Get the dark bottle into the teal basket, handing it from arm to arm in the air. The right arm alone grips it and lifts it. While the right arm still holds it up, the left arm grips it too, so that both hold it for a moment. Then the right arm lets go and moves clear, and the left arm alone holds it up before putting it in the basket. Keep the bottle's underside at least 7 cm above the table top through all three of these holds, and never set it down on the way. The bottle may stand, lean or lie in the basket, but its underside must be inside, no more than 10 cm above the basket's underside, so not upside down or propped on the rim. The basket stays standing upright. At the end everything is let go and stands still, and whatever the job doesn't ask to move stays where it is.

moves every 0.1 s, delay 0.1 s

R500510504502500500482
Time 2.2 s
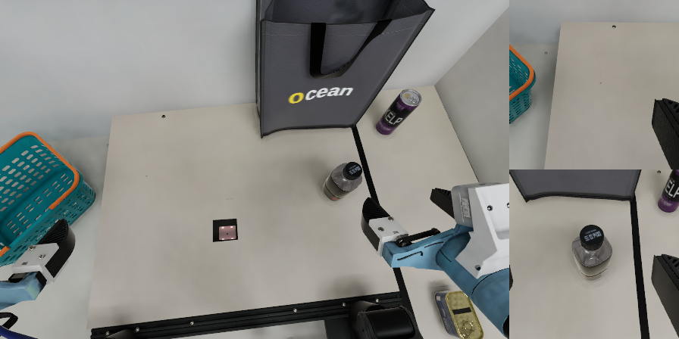C568 R552601276491566575599497514095 L414595264492562578600502509096

R500521508504501501482
R500531514506501501490
R500534519508501502500
R500525517508501501500
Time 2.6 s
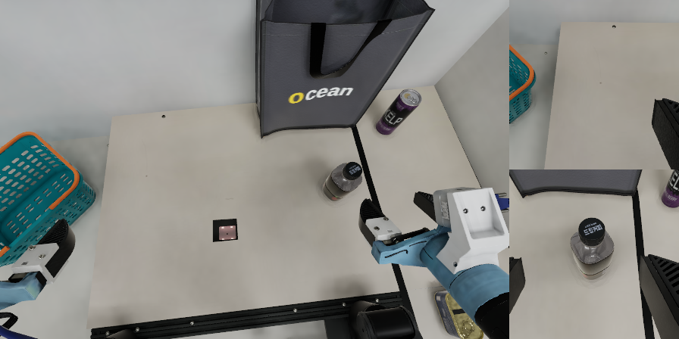C568 R552610278491565576599498513078 L414595264492562578600502509096

R500523518507501501500
R500520518506501501500
R501520517506501500500
R500514513505501500500
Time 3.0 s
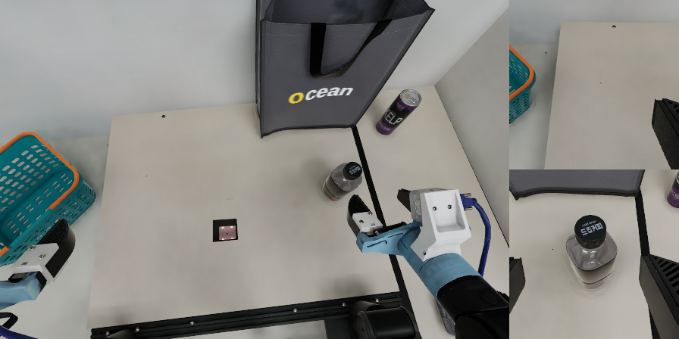C568 R552620282491562578599499513078 L414595264492562578600502509096

R500510512505501500500
R501508511504501500500
R501507511503500500500
R501507510
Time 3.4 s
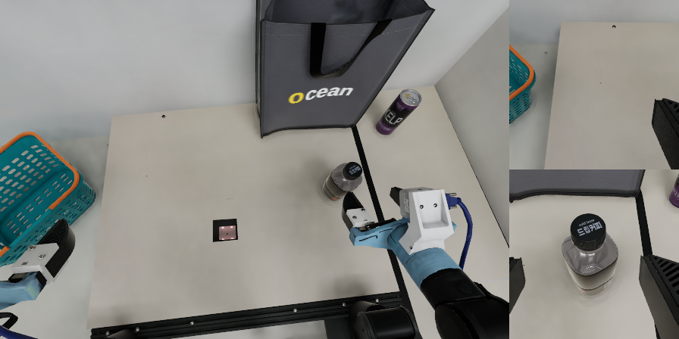C568 R552625285492560580599499511078 L414595264492562578600502509096

R500506509
R500505508
R500505508
R500506508
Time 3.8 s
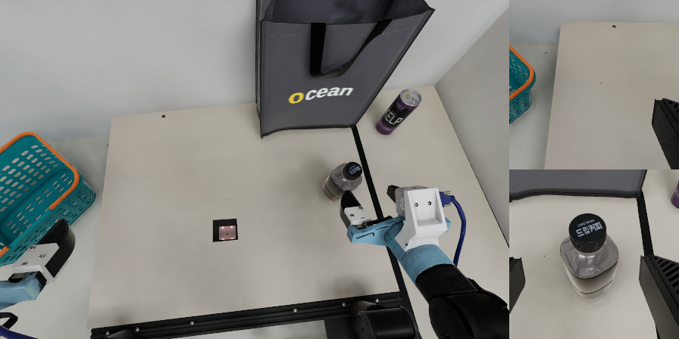C568 R552627287491559580599499512078 L414595264492562578600502509096

R500506508
R500504507
R500502505
R500500504
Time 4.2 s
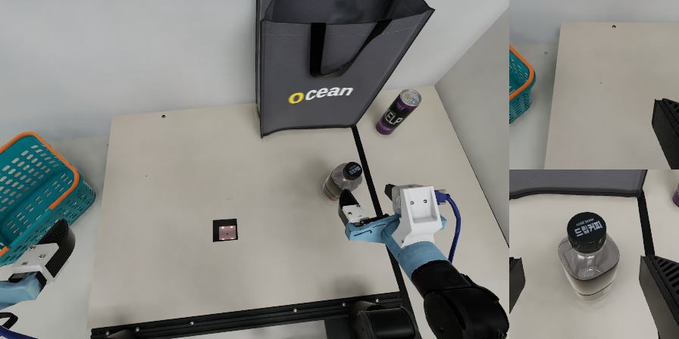C568 R552629288491559580599499512078 L414595264492562578600502509096

R500500504
R500499504
R500499504
R500499504
R500499504
R500499504
R500499503
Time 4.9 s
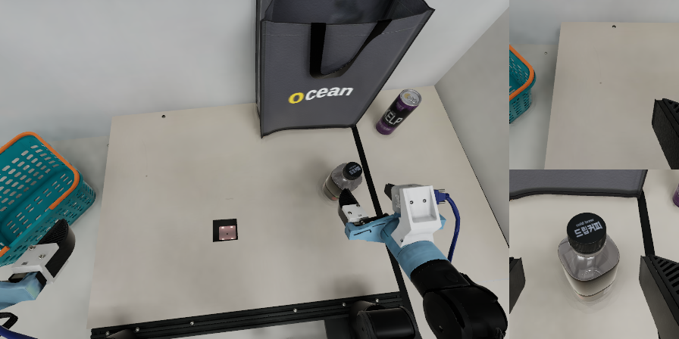C568 R552629288491559580599499512078 L414595264492562578600502509096

R500500502
hold
hold
hold
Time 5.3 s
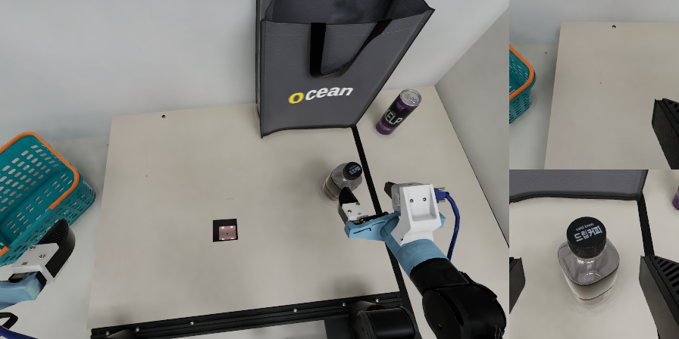C568 R552629289491558581599499512078 L414595264492562578600502509096

hold
R499509510
R498517521
R498523529
R498522529502501500500
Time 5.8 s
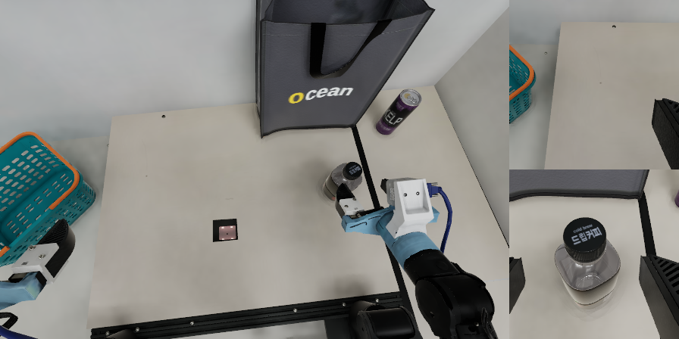C568 R551633293491559580599499512078 L414595264492562578600502509096

R498517526
R498513521
R499506513
R499505511
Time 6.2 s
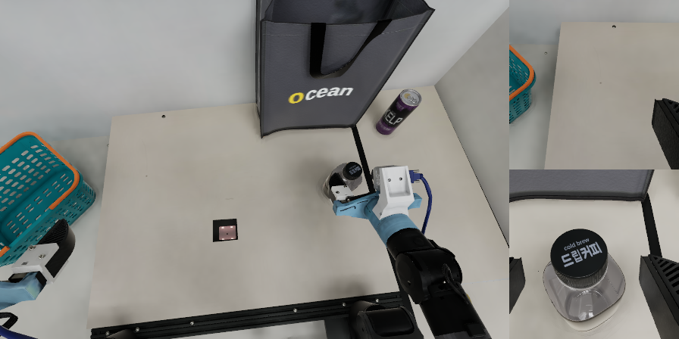C568 R551640301492559581599499510078 L414595264492562578600502509096

R499506509
R499506510
R499506508
R499505508
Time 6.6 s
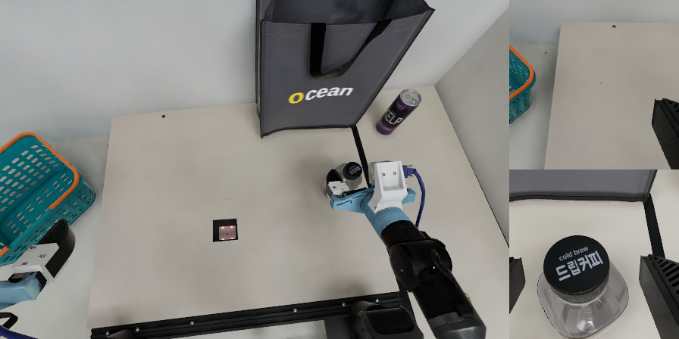C568 R551642304492559581599499510078 L414595264492562578600502509096

R499503505
R499503505
R499503506
R499503505
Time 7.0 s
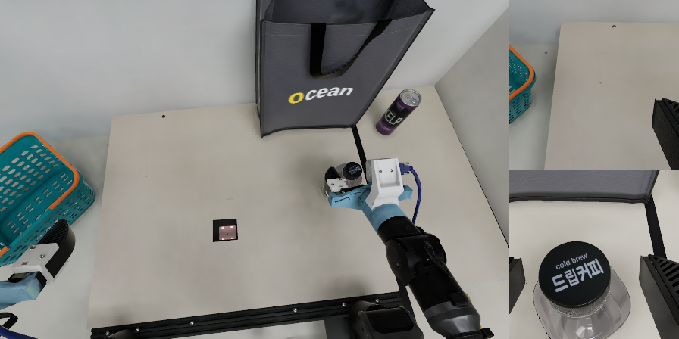C568 R551644306492559581599499510078 L414595264492562578600502509096

R499501503500499499460
R499500501500499499460
R499499501500499500460
R499499500500499500460
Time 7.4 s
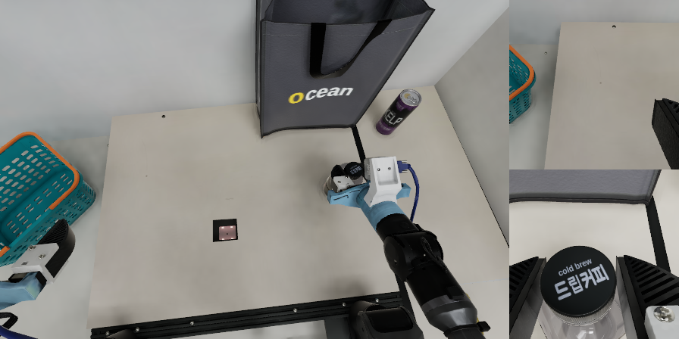C568 R550644307492558581599499511043 L414595264492562578600502509096

R500502498499500500460
R500502498499500500461
R500502498499500500461
R500502498
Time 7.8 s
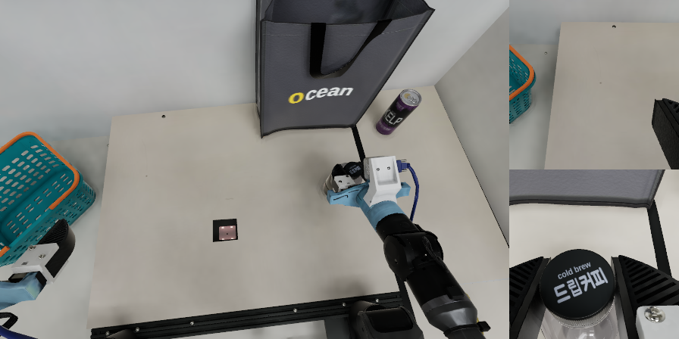C568 R550644308492558581599498512039 L414595264492562578600502509096

R500502498
R500502499
R500502498
R500502498
R500502499
R500502499
R500502498
R501502498
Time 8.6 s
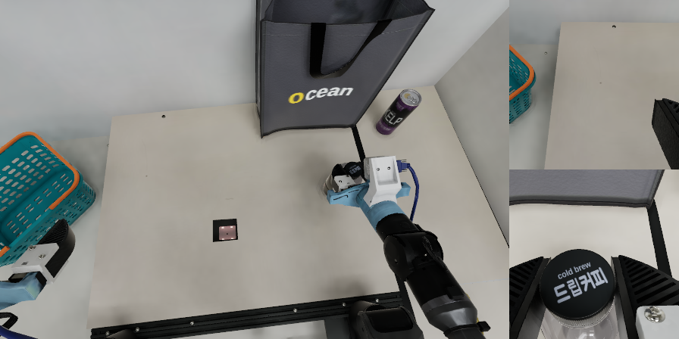C568 R550644308492558581599498511039 L414595264492562578600502509096

R501502498
R500502499
R500502498
R500502498
R500502498
R500502498
R500502498
R500502499
R500502498
R500502498
R500502499
R500502499
R500502499
R500502498
R500502498
R500502499
R498489498 L509504502502504500500
R496477497499499500490 L518509505505509500500
R490466494499496500490 L526512507508513500500
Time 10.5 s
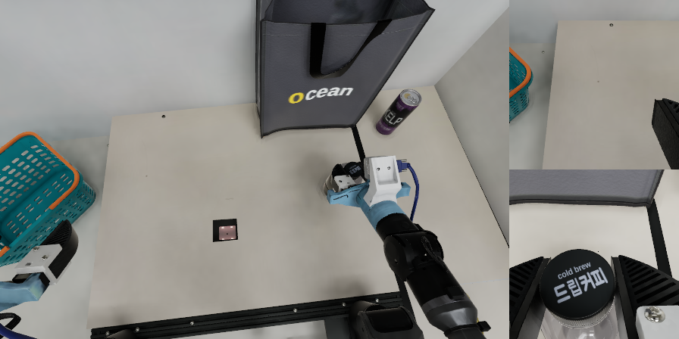C568 R550644307492559580599499511039 L415596264494562578600502507096

R483456492501493500490 L530511509510515500500
R481459492502493500490 L530507508510514500500
R476463488502491500490 L532507508511515499500
R472465486502490500490 L533508508511515498500
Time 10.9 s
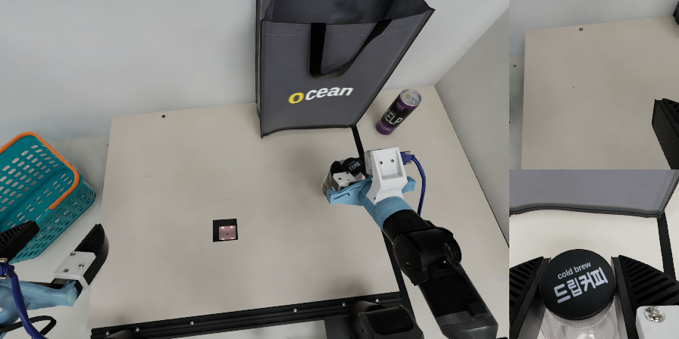C568 R545633305486560579598499518039 L424602266506557582600502491096

R474468486502490500490 L528507507510513498500
R472470485502489500490 L532508506511514498500
R469472484502488500490 L536509505512515497500
R470474484502488500490 L534508505511514496500
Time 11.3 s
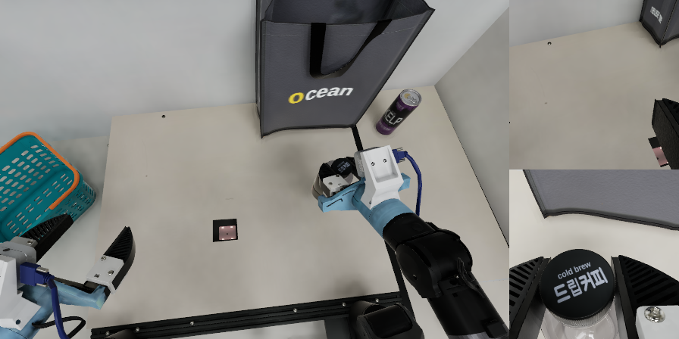C568 R535626301477560577595499530039 L433608267520549585597503476096

R468475484502487501490 L534508505511513496500
R467476483502486501490 L536508504511513495500
R468478483502487501490 L535507503511513495500
R466480482502486501490 L535508502511513494500
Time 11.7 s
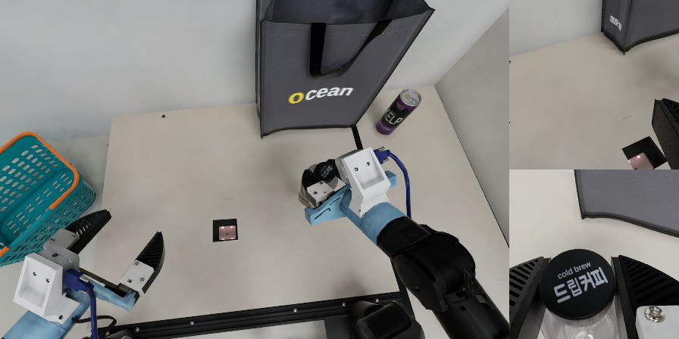C568 R525621296466560573590498544039 L445614268535541584592502461096

R464481481502486501490 L537509502512513494500
R467483483502487501490 L536508502511512495500
R467485483501487501490 L537510501510512494500
R466487484501487500490 L539511500510512493500
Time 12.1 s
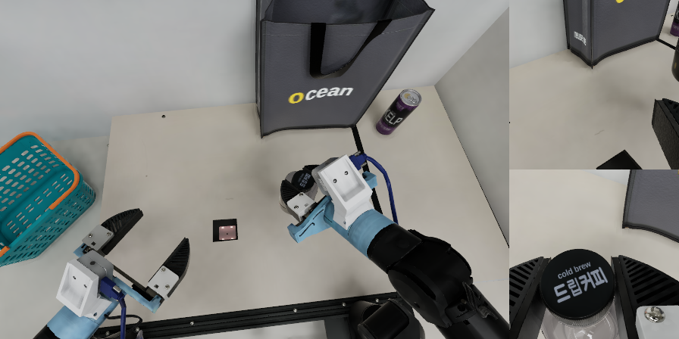C568 R513616290454558567581498558039 L455619268549530582586503448096

R466489484500488500490 L538512500509512493500
R470490486501489501490 L539512499509512492500
R476491489501492501490 L538510498509511492500
R481491491501493500490 L537508496509511492500
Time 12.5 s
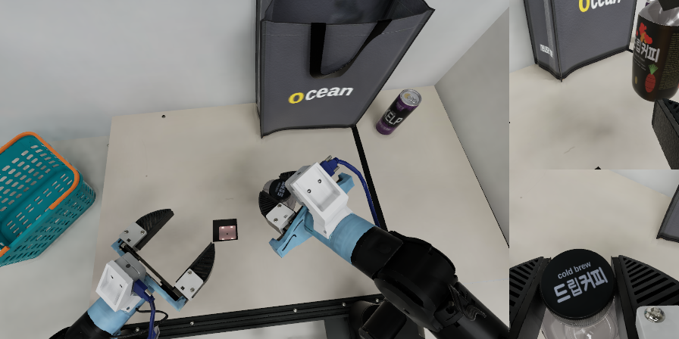C568 R503615285445559559573499569039 L467625268560520577579502438096

R485490494501495501490 L527504497507508494500
R490490496501496501490 L521502498506506494500
R492492497 L519503498505505495500
R493492497 L518503497504505495500
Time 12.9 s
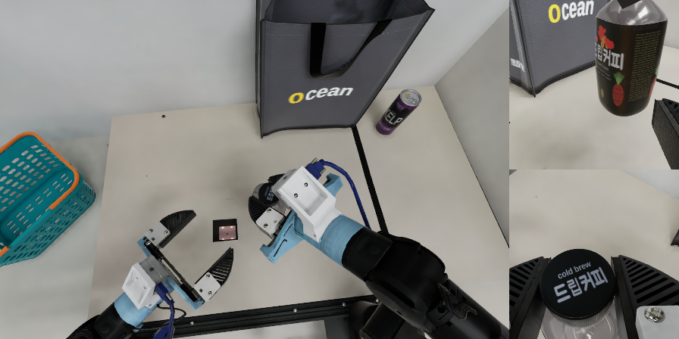C568 R498614283442559556569498573039 L476629268568512573573503432096

R494493497501498501490 L515502497504504496500
R496493498 L512502498503503497500
R497493499 L509500498502503497500
R498493499 L507500499502502498500
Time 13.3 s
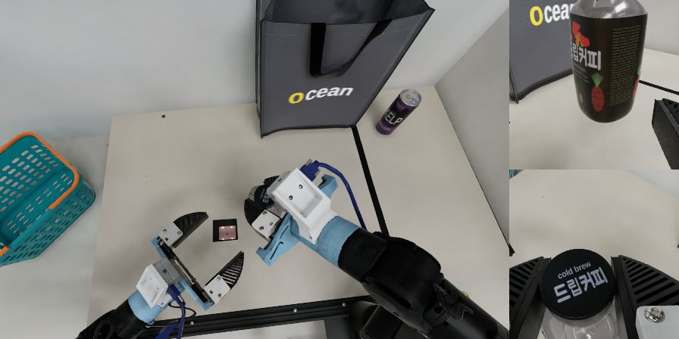C568 R496614282441559555567499574039 L480631267571509570570502428096

R499492501 L508501498502502498500
R500492501 L509502498502503498500
R500492501 L508502498502503498500
R500492501 L505500499
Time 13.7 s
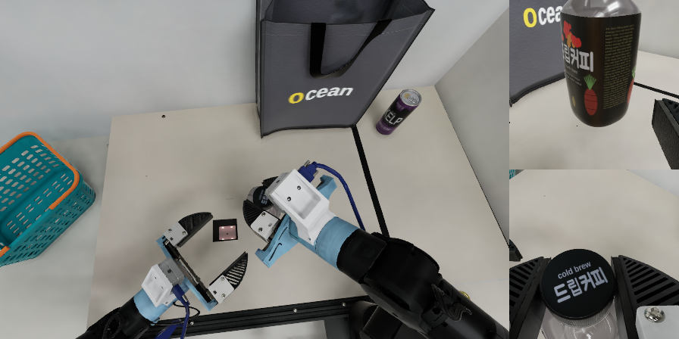C568 R496614282441559554567499574039 L482632267573507568568502427096

R500492501 L503499499
R500492501 L502499499
R500494501
R500497500
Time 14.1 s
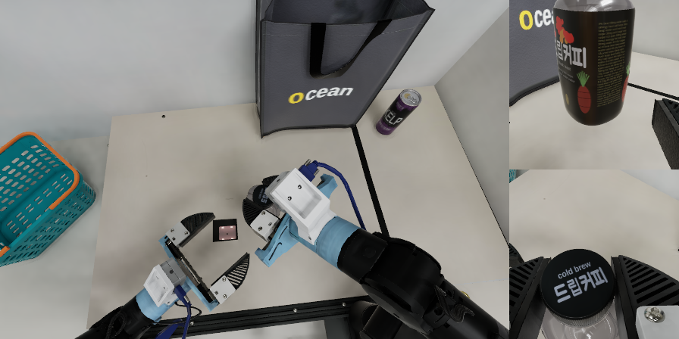C568 R496613282440558555567498574039 L483632266573506568568503426096

hold
hold
hold
hold
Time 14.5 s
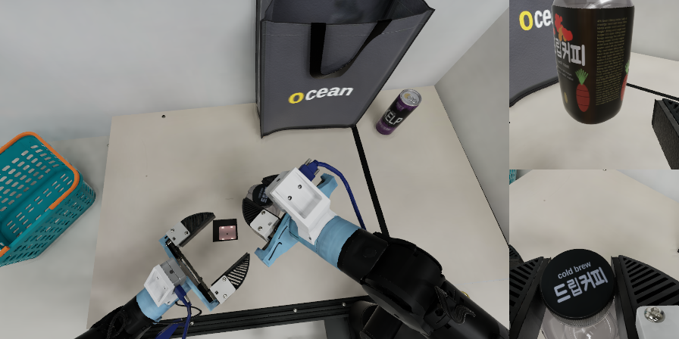C568 R496613282440558555567498574039 L483632267573505568568503426096

hold
hold
L509498505
L518496511
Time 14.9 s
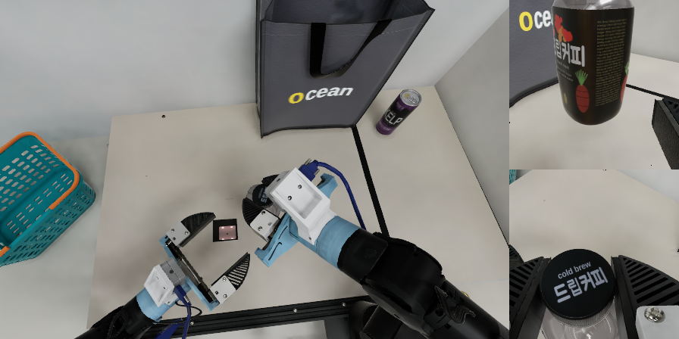C568 R496613282440558555567498574039 L484632266574505567567502426096

L528493519
L532491526501500499500
L524492522
L521493521
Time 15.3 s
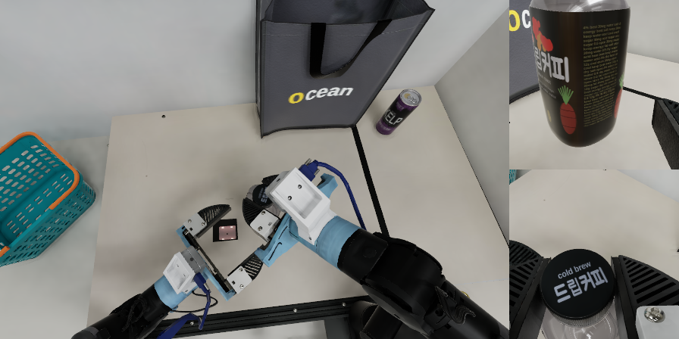C568 R496613282440558555567498574039 L492632271575506566566502425096

L519494519
L519495519
L516496516
L510497511
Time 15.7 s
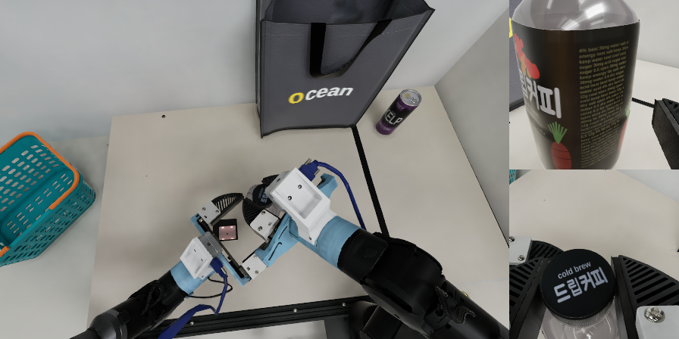C568 R496613282440558555567498574039 L498631277575505566566502425096

L509498509
L508499509
L509498510
L508498509
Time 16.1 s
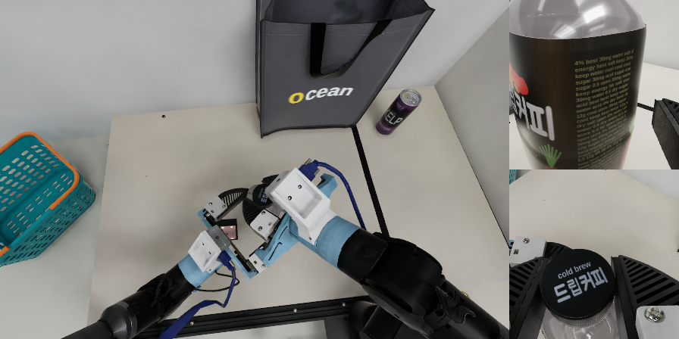C568 R496613282440558555567498574039 L501631279575505566566502425096

L507498508
L507498508
L507498509
L505498507500500500460
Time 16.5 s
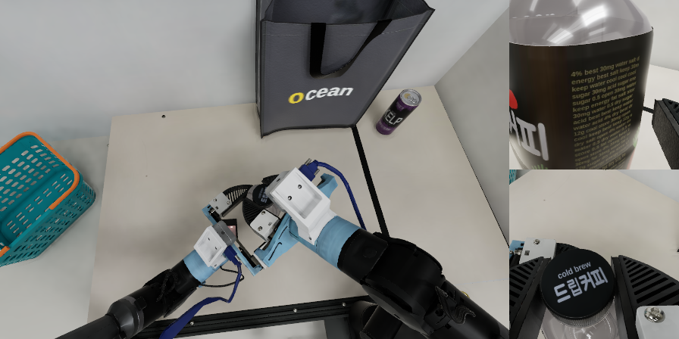C568 R496613282440558555567498574039 L503631281575505566566502425096

L503498505500500500460
L501497504500499500460
L501496502501500500460
L502496502501500500460
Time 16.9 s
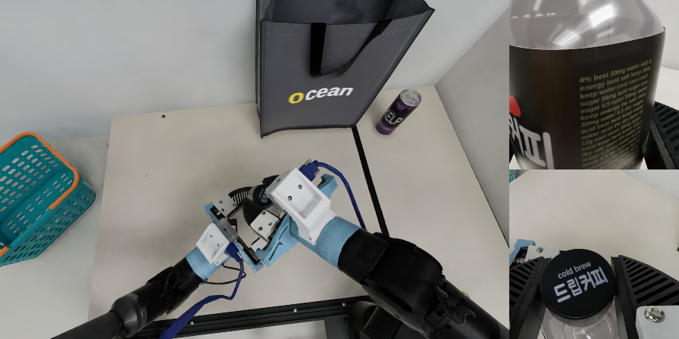C568 R496613282440558555567498574039 L504632282575506566566502425072

L502496502501500500460
L501496503
L502496502
L502496503
L502496502
L501496502
L501496503
L502496503
L502496502
L501496502
L501496503
L502496502
L501496502
L501496503
L502496503
L501496503
L502496502
L501496502
L501497502
L501496503
L502496502
L502496502
L501496503
L502496502
L501496502
L502496502
L502496503
L501496503
L501496502
L501496502
R500499500500499500527 L502496502
R500499500500499500527 L502496502
R500500500500499500524 L501497502
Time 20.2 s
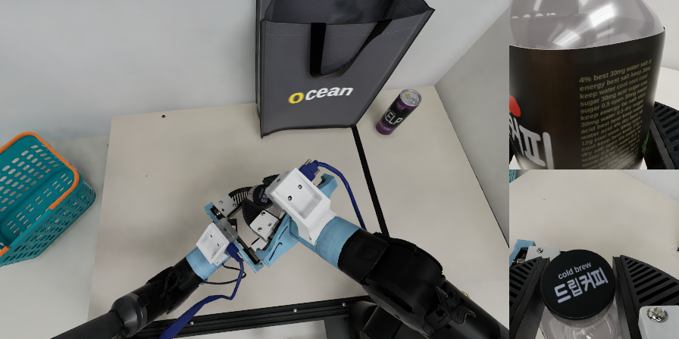C568 R496612282440558555567498574050 L504632282575506566566502425072

R502503499499500499505 L501496502
R503505499 L501495502
R503506499 L501495502
R503506498 L501495502
R512498491 L501495502
R522489483498501498500 L501495502
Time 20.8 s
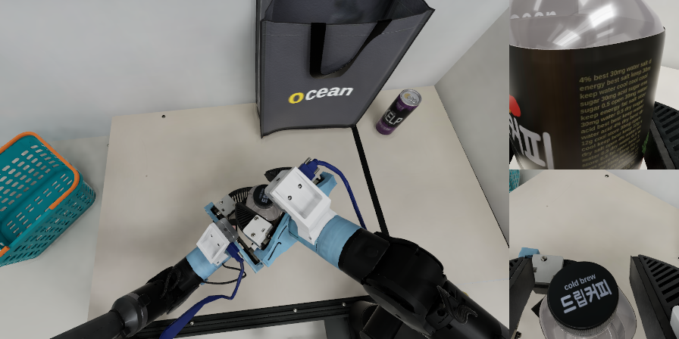C568 R495611282438556556566498575065 L504632282575506566566502425072

R532484479497503498500 L501495502
R537483479497504497500 L501496502
R539485481496505496500 L500498501
R535490486496506496500 L486499502500497504490
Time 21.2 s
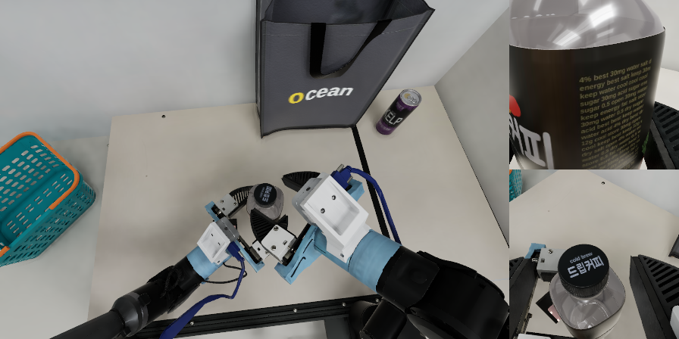C568 R503602277438554558568498574065 L504631282575505566566502425072

R532494489496506496500 L472500503499495508490
R521502493496504496500 L460500503498492511490
R514507496496503495500 L453503504498491513490
R507510496496501496500 L454505503497491513490
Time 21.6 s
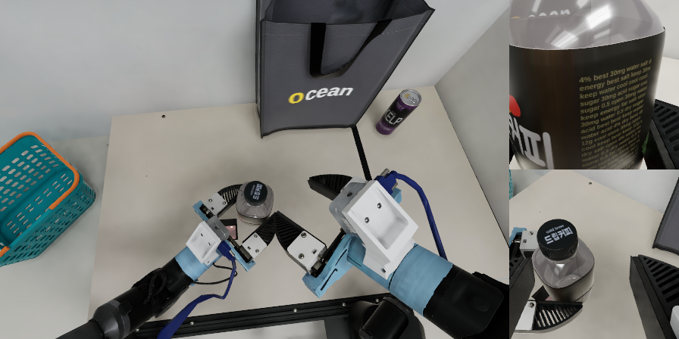C568 R510597274441553561571499570065 L497630283571511570569507428072

R506511497496501496500 L452506503497491513490
R505511497496501496500 L452506503497491513490
R505511497496500496500 L453506502497491513490
R505511497496500496500 L454506502496491514490
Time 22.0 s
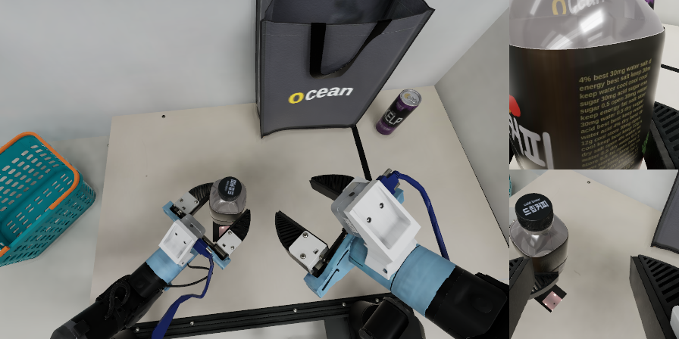C568 R511597274442554561572499570065 L482630285561522576575515435072

R505510496496500496500 L453507501496490514490
R504510496496500496500 L454507501496490513490
R504510496496500496500 L454505502496490513490
R503511496496500497500 L453504502495490512490
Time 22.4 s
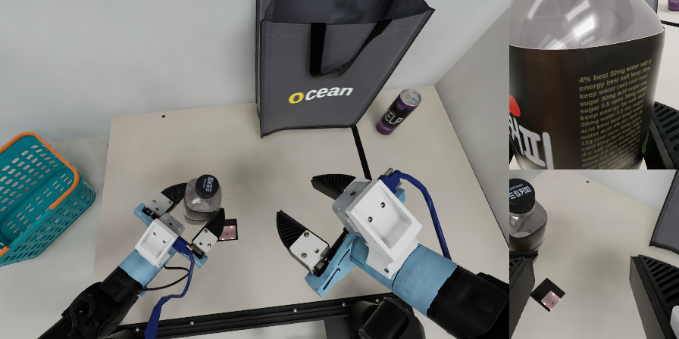C568 R511597275442554561572498569065 L468632285550533580577525442072

R503511496496500497500 L455502503495490511490
R503511496496500497500 L455500503495490511490
R503511496496500497500 L454500503495490512490
R503511496496500497500 L456500502495490512490
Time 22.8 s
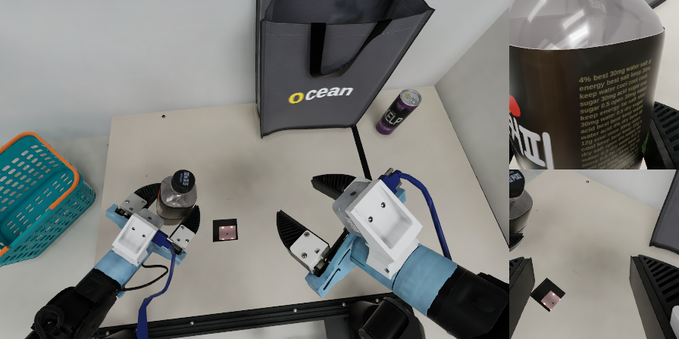C568 R511597275442554561572498569065 L454633286535544583580531449072

R503510497497500497500 L455501502495490511490
R502508498497500497500 L454501502494490511490
R501506499 L456500502494491511490
R501505499 L457500501493490510490
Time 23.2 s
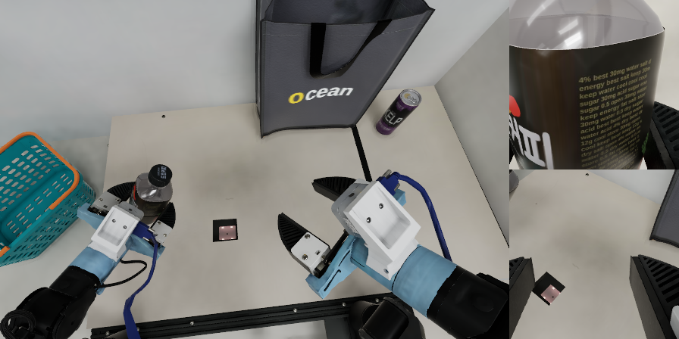C568 R512598274443557560572498569065 L439634287519553583580540456072

R500503500 L456500501493490509490
R500503500 L456501501493490508490
R500503500 L455503502492491509490
R500503500 L456505502491491508490
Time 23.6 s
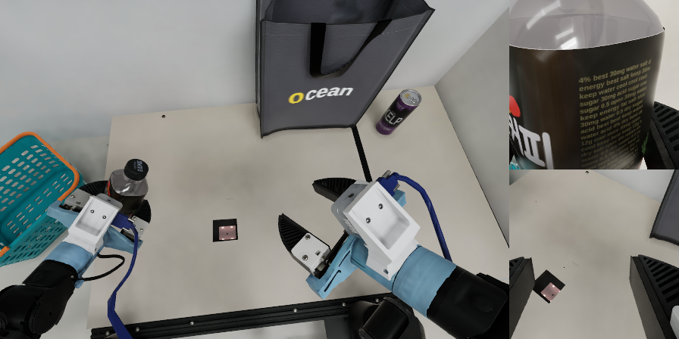C568 R512598274444557560572498569065 L425633288504560580580546461072

R500503500 L458506502490491507490
R500503500 L458506501490492507490
R500503500 L457507501489492507490
R500502500 L457507501490493507490
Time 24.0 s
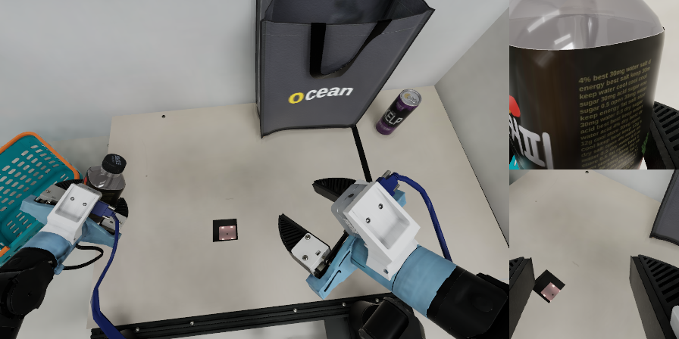C568 R512599274444557560572498569065 L411634289491567574579550464072

R500502500 L457507501489493506490
R500502500 L456507501489494506490
R500502500 L457507501489494505490
L457508501489495505490
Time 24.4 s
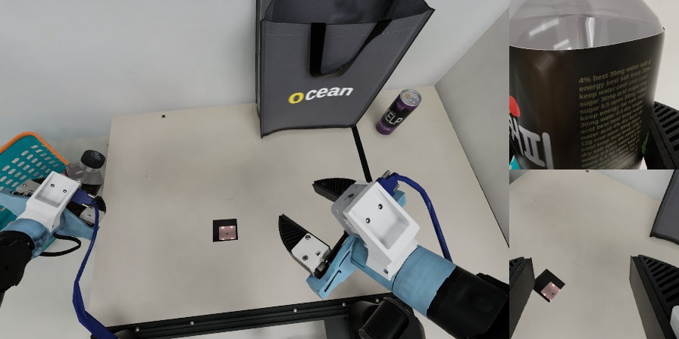C568 R512599273444557560572498569065 L397635290481574565578551464072

L456508501489496504490
L457508500489496504490
L457509500489497503490
L457509500489497502490
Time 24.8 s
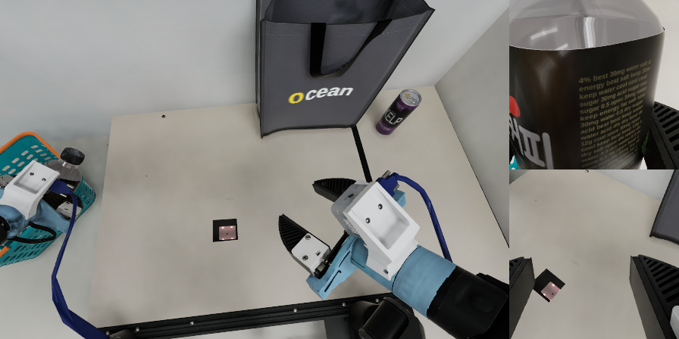C568 R512599273444557560572498569065 L383636292474579555577552462072

L458509500490498502490
L459510500490498502490
L459510500490499501490
L460511499490499501490
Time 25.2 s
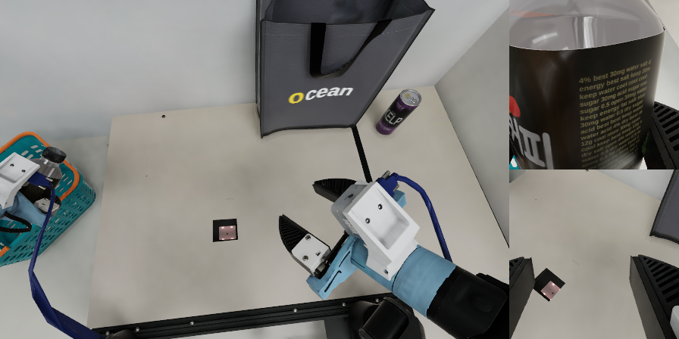C568 R512599273444558559572498569065 L369639293470584546576550459072

L459512498490500500490
L459513499491500500490
L460513499491500500490
L461515499492500499490
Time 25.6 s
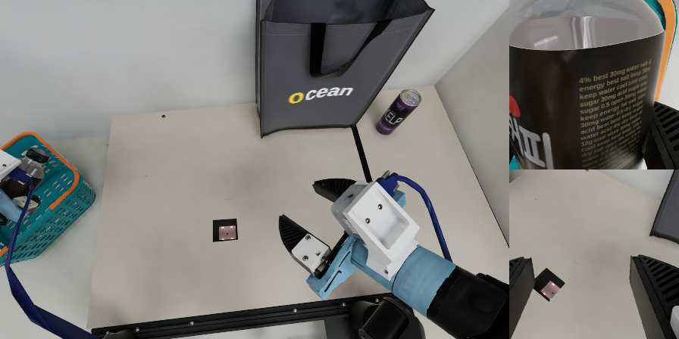C568 R512599273444558559572498569065 L355642294469587538575547454072

L461518499491500498490
L462519498492501498490
L465523498492501497490
L466526498492501497490
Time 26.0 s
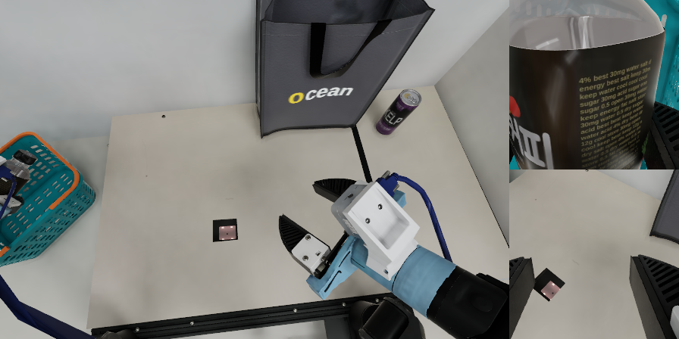C568 R512599273444558559572498569065 L342647295470590531575543450072

L469527498492501496490
L473531498492501495490
L476535497492501495490
L479536497493500494490
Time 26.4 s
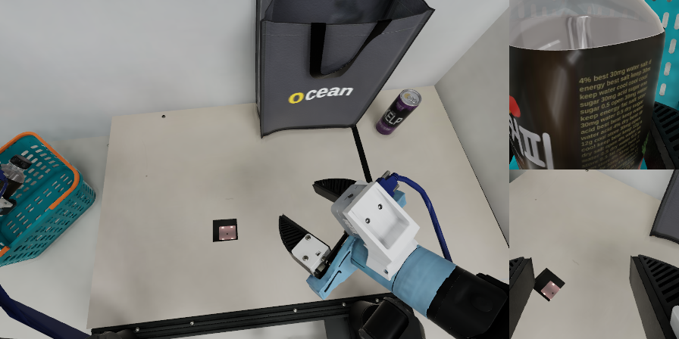C568 R512599273444558559572498569065 L331656296473593524575536445072

L483539496493500494490
L485541496493500493490
L488540496493500493490
L492539496494500493490
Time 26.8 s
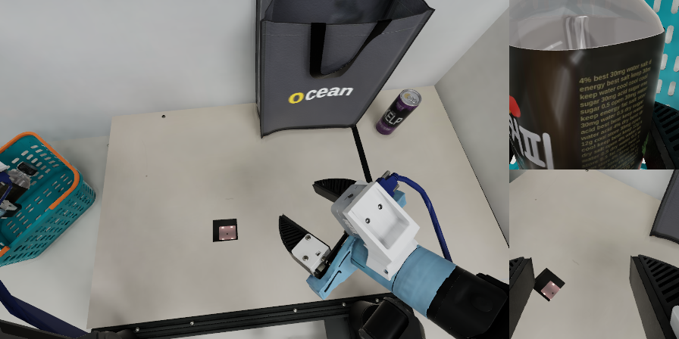C568 R512599273444558559572498569065 L324668296478596517577528442072

L496535495494500494490
L498530496495500494490
L499525496496499495490
L499520495497499496490
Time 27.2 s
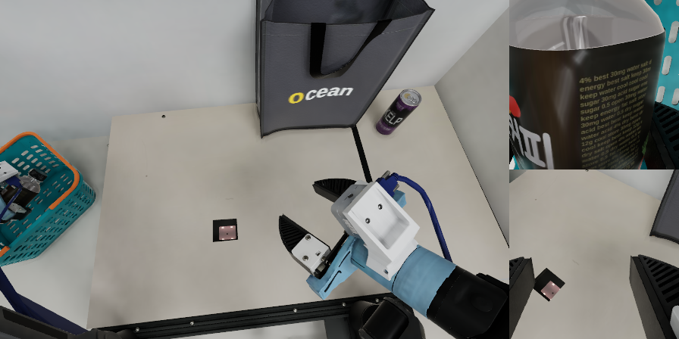C568 R512599273444558559572498569065 L322680296483598512578521441072

L500513495498499496490
L500510495498499497490
L501509496498500497490
L502510496498500497490
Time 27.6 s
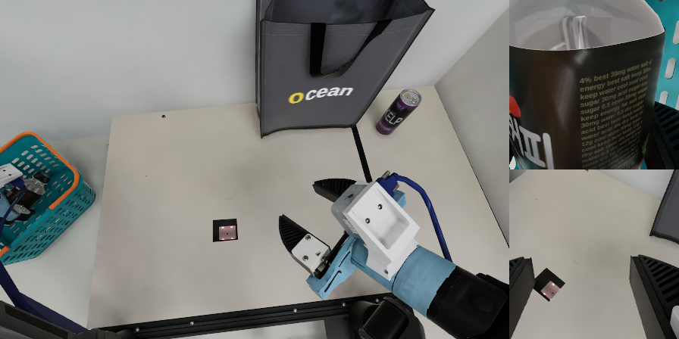C568 R512599273444558559572498569065 L321684296485598510578518441072

L502511496497500496490
L503511495497499496490
L503510495498499496490
L503507495498499497490
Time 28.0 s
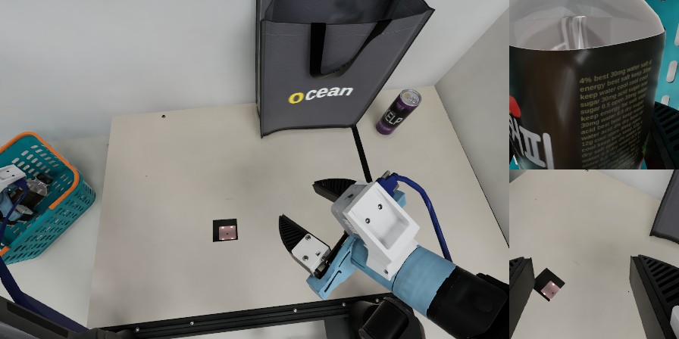C568 R512599273444558559572498569065 L321687296487599509579516440072

L502504496
L502502496
L502501496
L503501496
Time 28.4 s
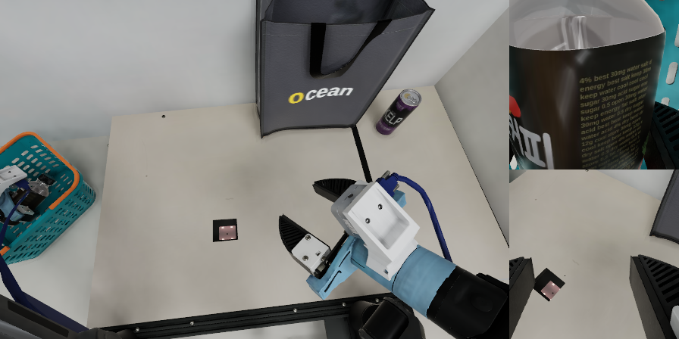C568 R512599273444558559572498569065 L321688296487599508579515440072

L503501496
L503501495
L503501495
L503501495
L503501495
L503501496
L502501496
L502501496
L502501497
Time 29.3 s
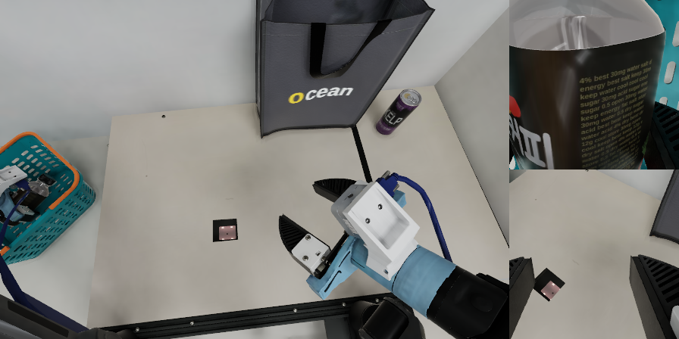C568 R512599273444558559572498569065 L322688295488599508579514440072

L501501497
L501501497
L501501497
L501501497
L501501497
L501501497
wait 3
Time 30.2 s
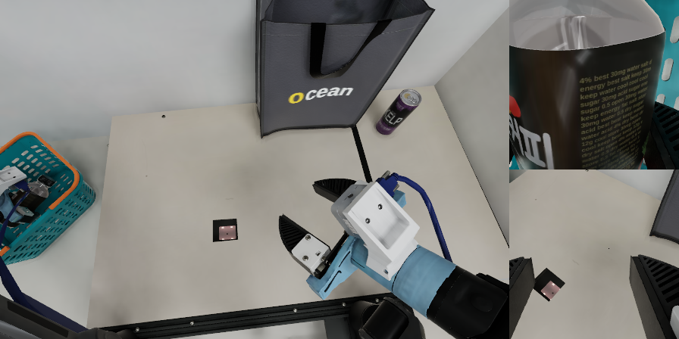C568 R512599273444558559572498569065 L322689295489599507579513441072

hold
L502503500
L501506500499500499490
L501509500
L501511500499500498490
L501510501499500498490
L500506501
L500505501499500499490
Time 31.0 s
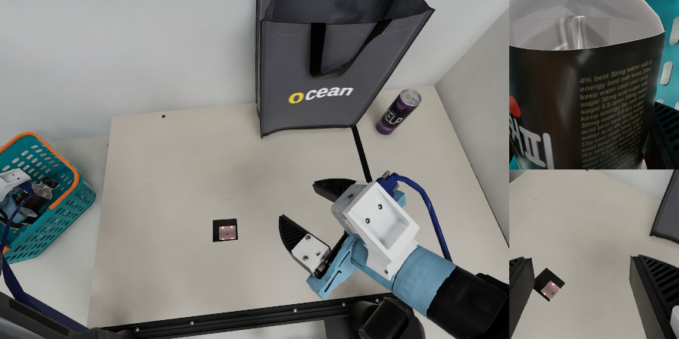C568 R512599273444558559572498569065 L322692294490599505580511440072

L500506501
L500507501499500499490
L501509501
L501509501499500499490
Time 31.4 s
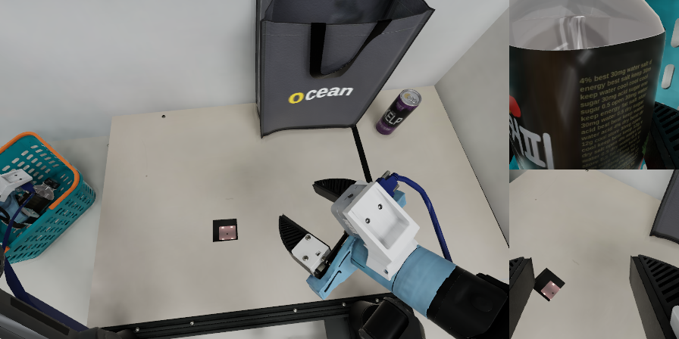C568 R512599273444558559572498569065 L322694294492600504580509440072

L500506501
L500506501
L500506501
L500508502500500499490
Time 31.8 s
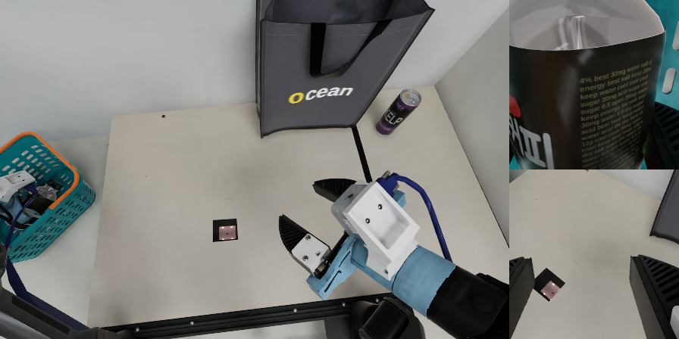C568 R512599273444558559572498569065 L322697294493600503580508440072

L500510502
L500511501
L500507501
L499506502
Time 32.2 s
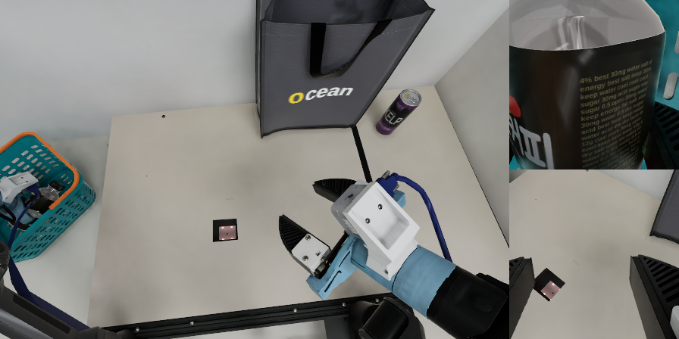C568 R512599273444558559572498569065 L322699294494600502580507440072

L500509501
L500511502
L500513502
L500516502
L500500500
L500500500
L501502500
L501502500
L501502499500500500520
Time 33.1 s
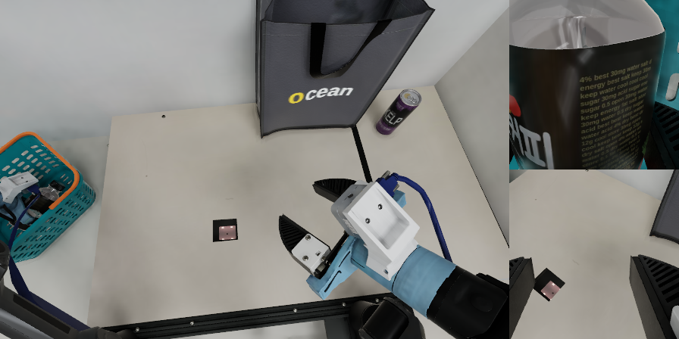C568 R512599273444558559572498569065 L322699294493600503580507440072

L501502500500500500520
L501502500500500500517
L501502500
L501502500
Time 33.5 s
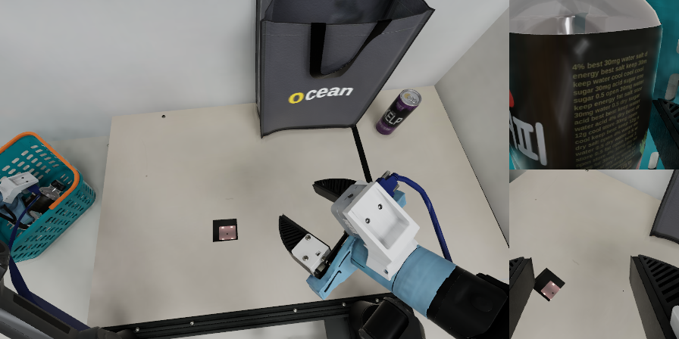C568 R512599273444558559572498569065 L322699294493600503580507440090

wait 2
L500490500501500501500
L500478501503500503500
L499460501505500505500
L497445503507500508500
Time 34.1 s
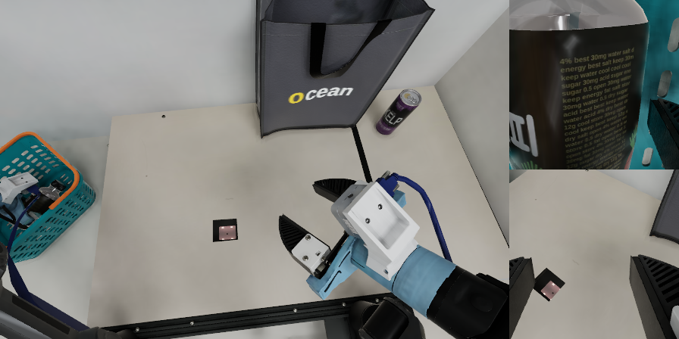C568 R512599273444558559572498569065 L323697293493600503580507440090

L496438504508500509500
L496437504509500509500
L497438503508500509500
L498439503508500509500
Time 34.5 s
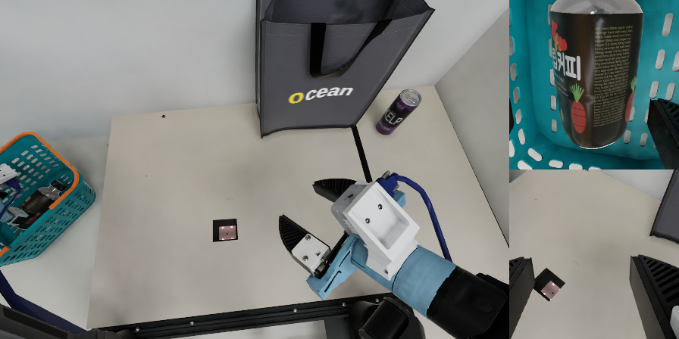C568 R512599273444558559572498569065 L322678294485598511579519441090

L499447502507500508500
L500455501506500507500
L501473500504500504500
L501487500
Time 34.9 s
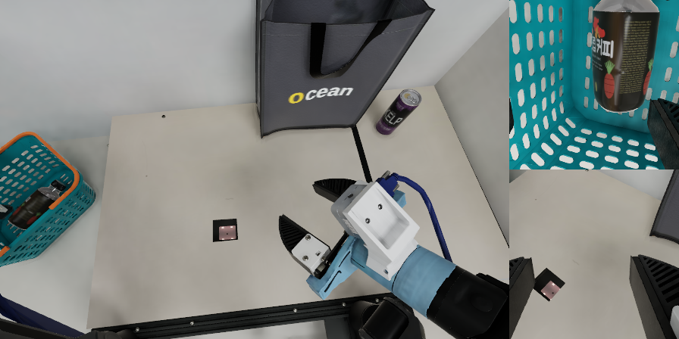C568 R512599273444558559572498569065 L321662295476595518577530443090

L501496500
hold
L501498501
L501497501
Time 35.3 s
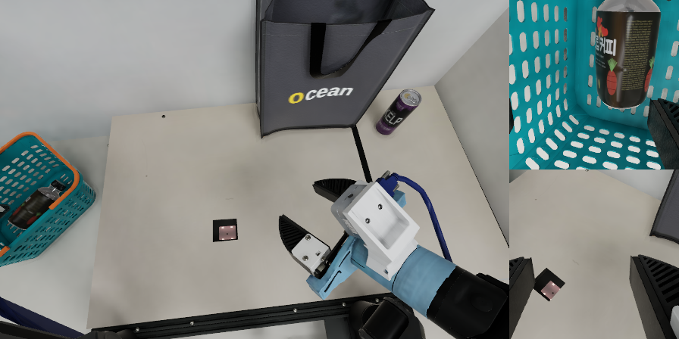C568 R512599273444558559572498569065 L321660295476595519576531443090

L501497501
L501497501
L501497501
L501497501
L500498501
L500498501
L499498501
L499498501
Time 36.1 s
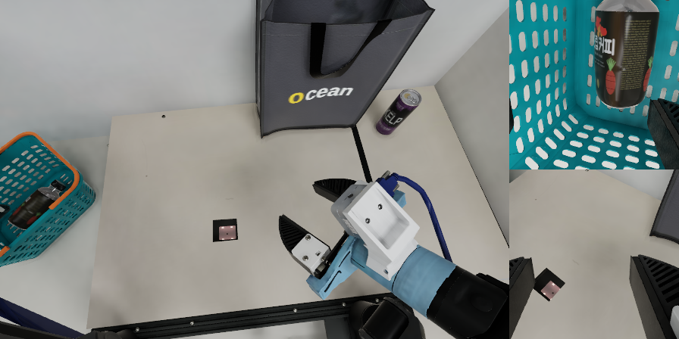C568 R512599273444558559572498569065 L321660294476595519577531443090

L499498501
L500498502
L500499502
L499498502
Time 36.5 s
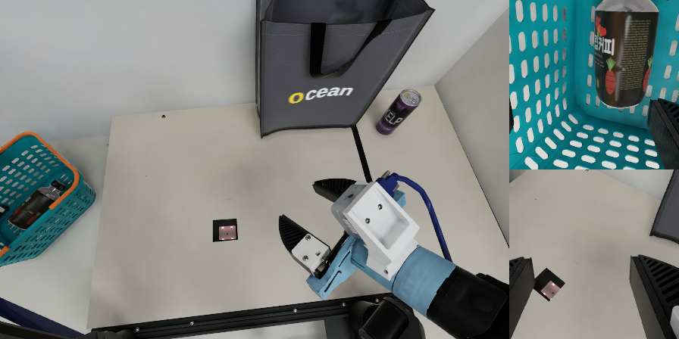C568 R512599273444558559572498569065 L321660294476595519577531443090

L499498501
L499498501
L499498502
L499498502
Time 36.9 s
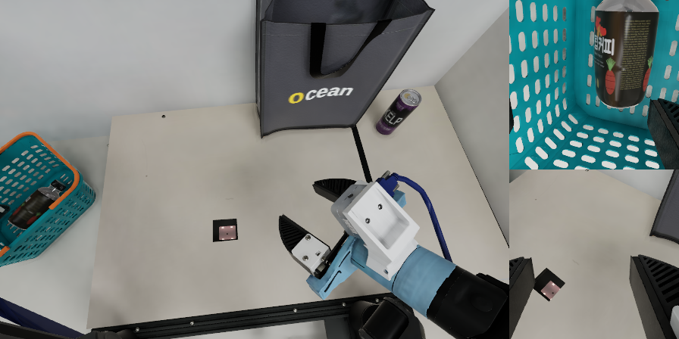C568 R512599273444558559572498569065 L321660294476595519577531443090

L499498502
L499499501
L499498501
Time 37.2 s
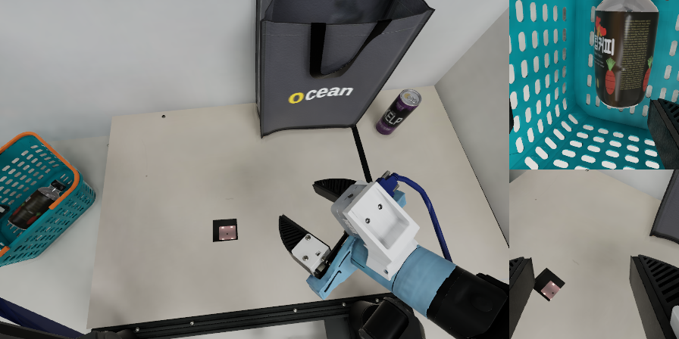C568 R512599273444558559572498569065 L321660294476595519577531443090

L499498502
L500499502
L499499502
L499499501
L499498501
L499498501
L499499501
L499499502
L499499502
L499498501
done
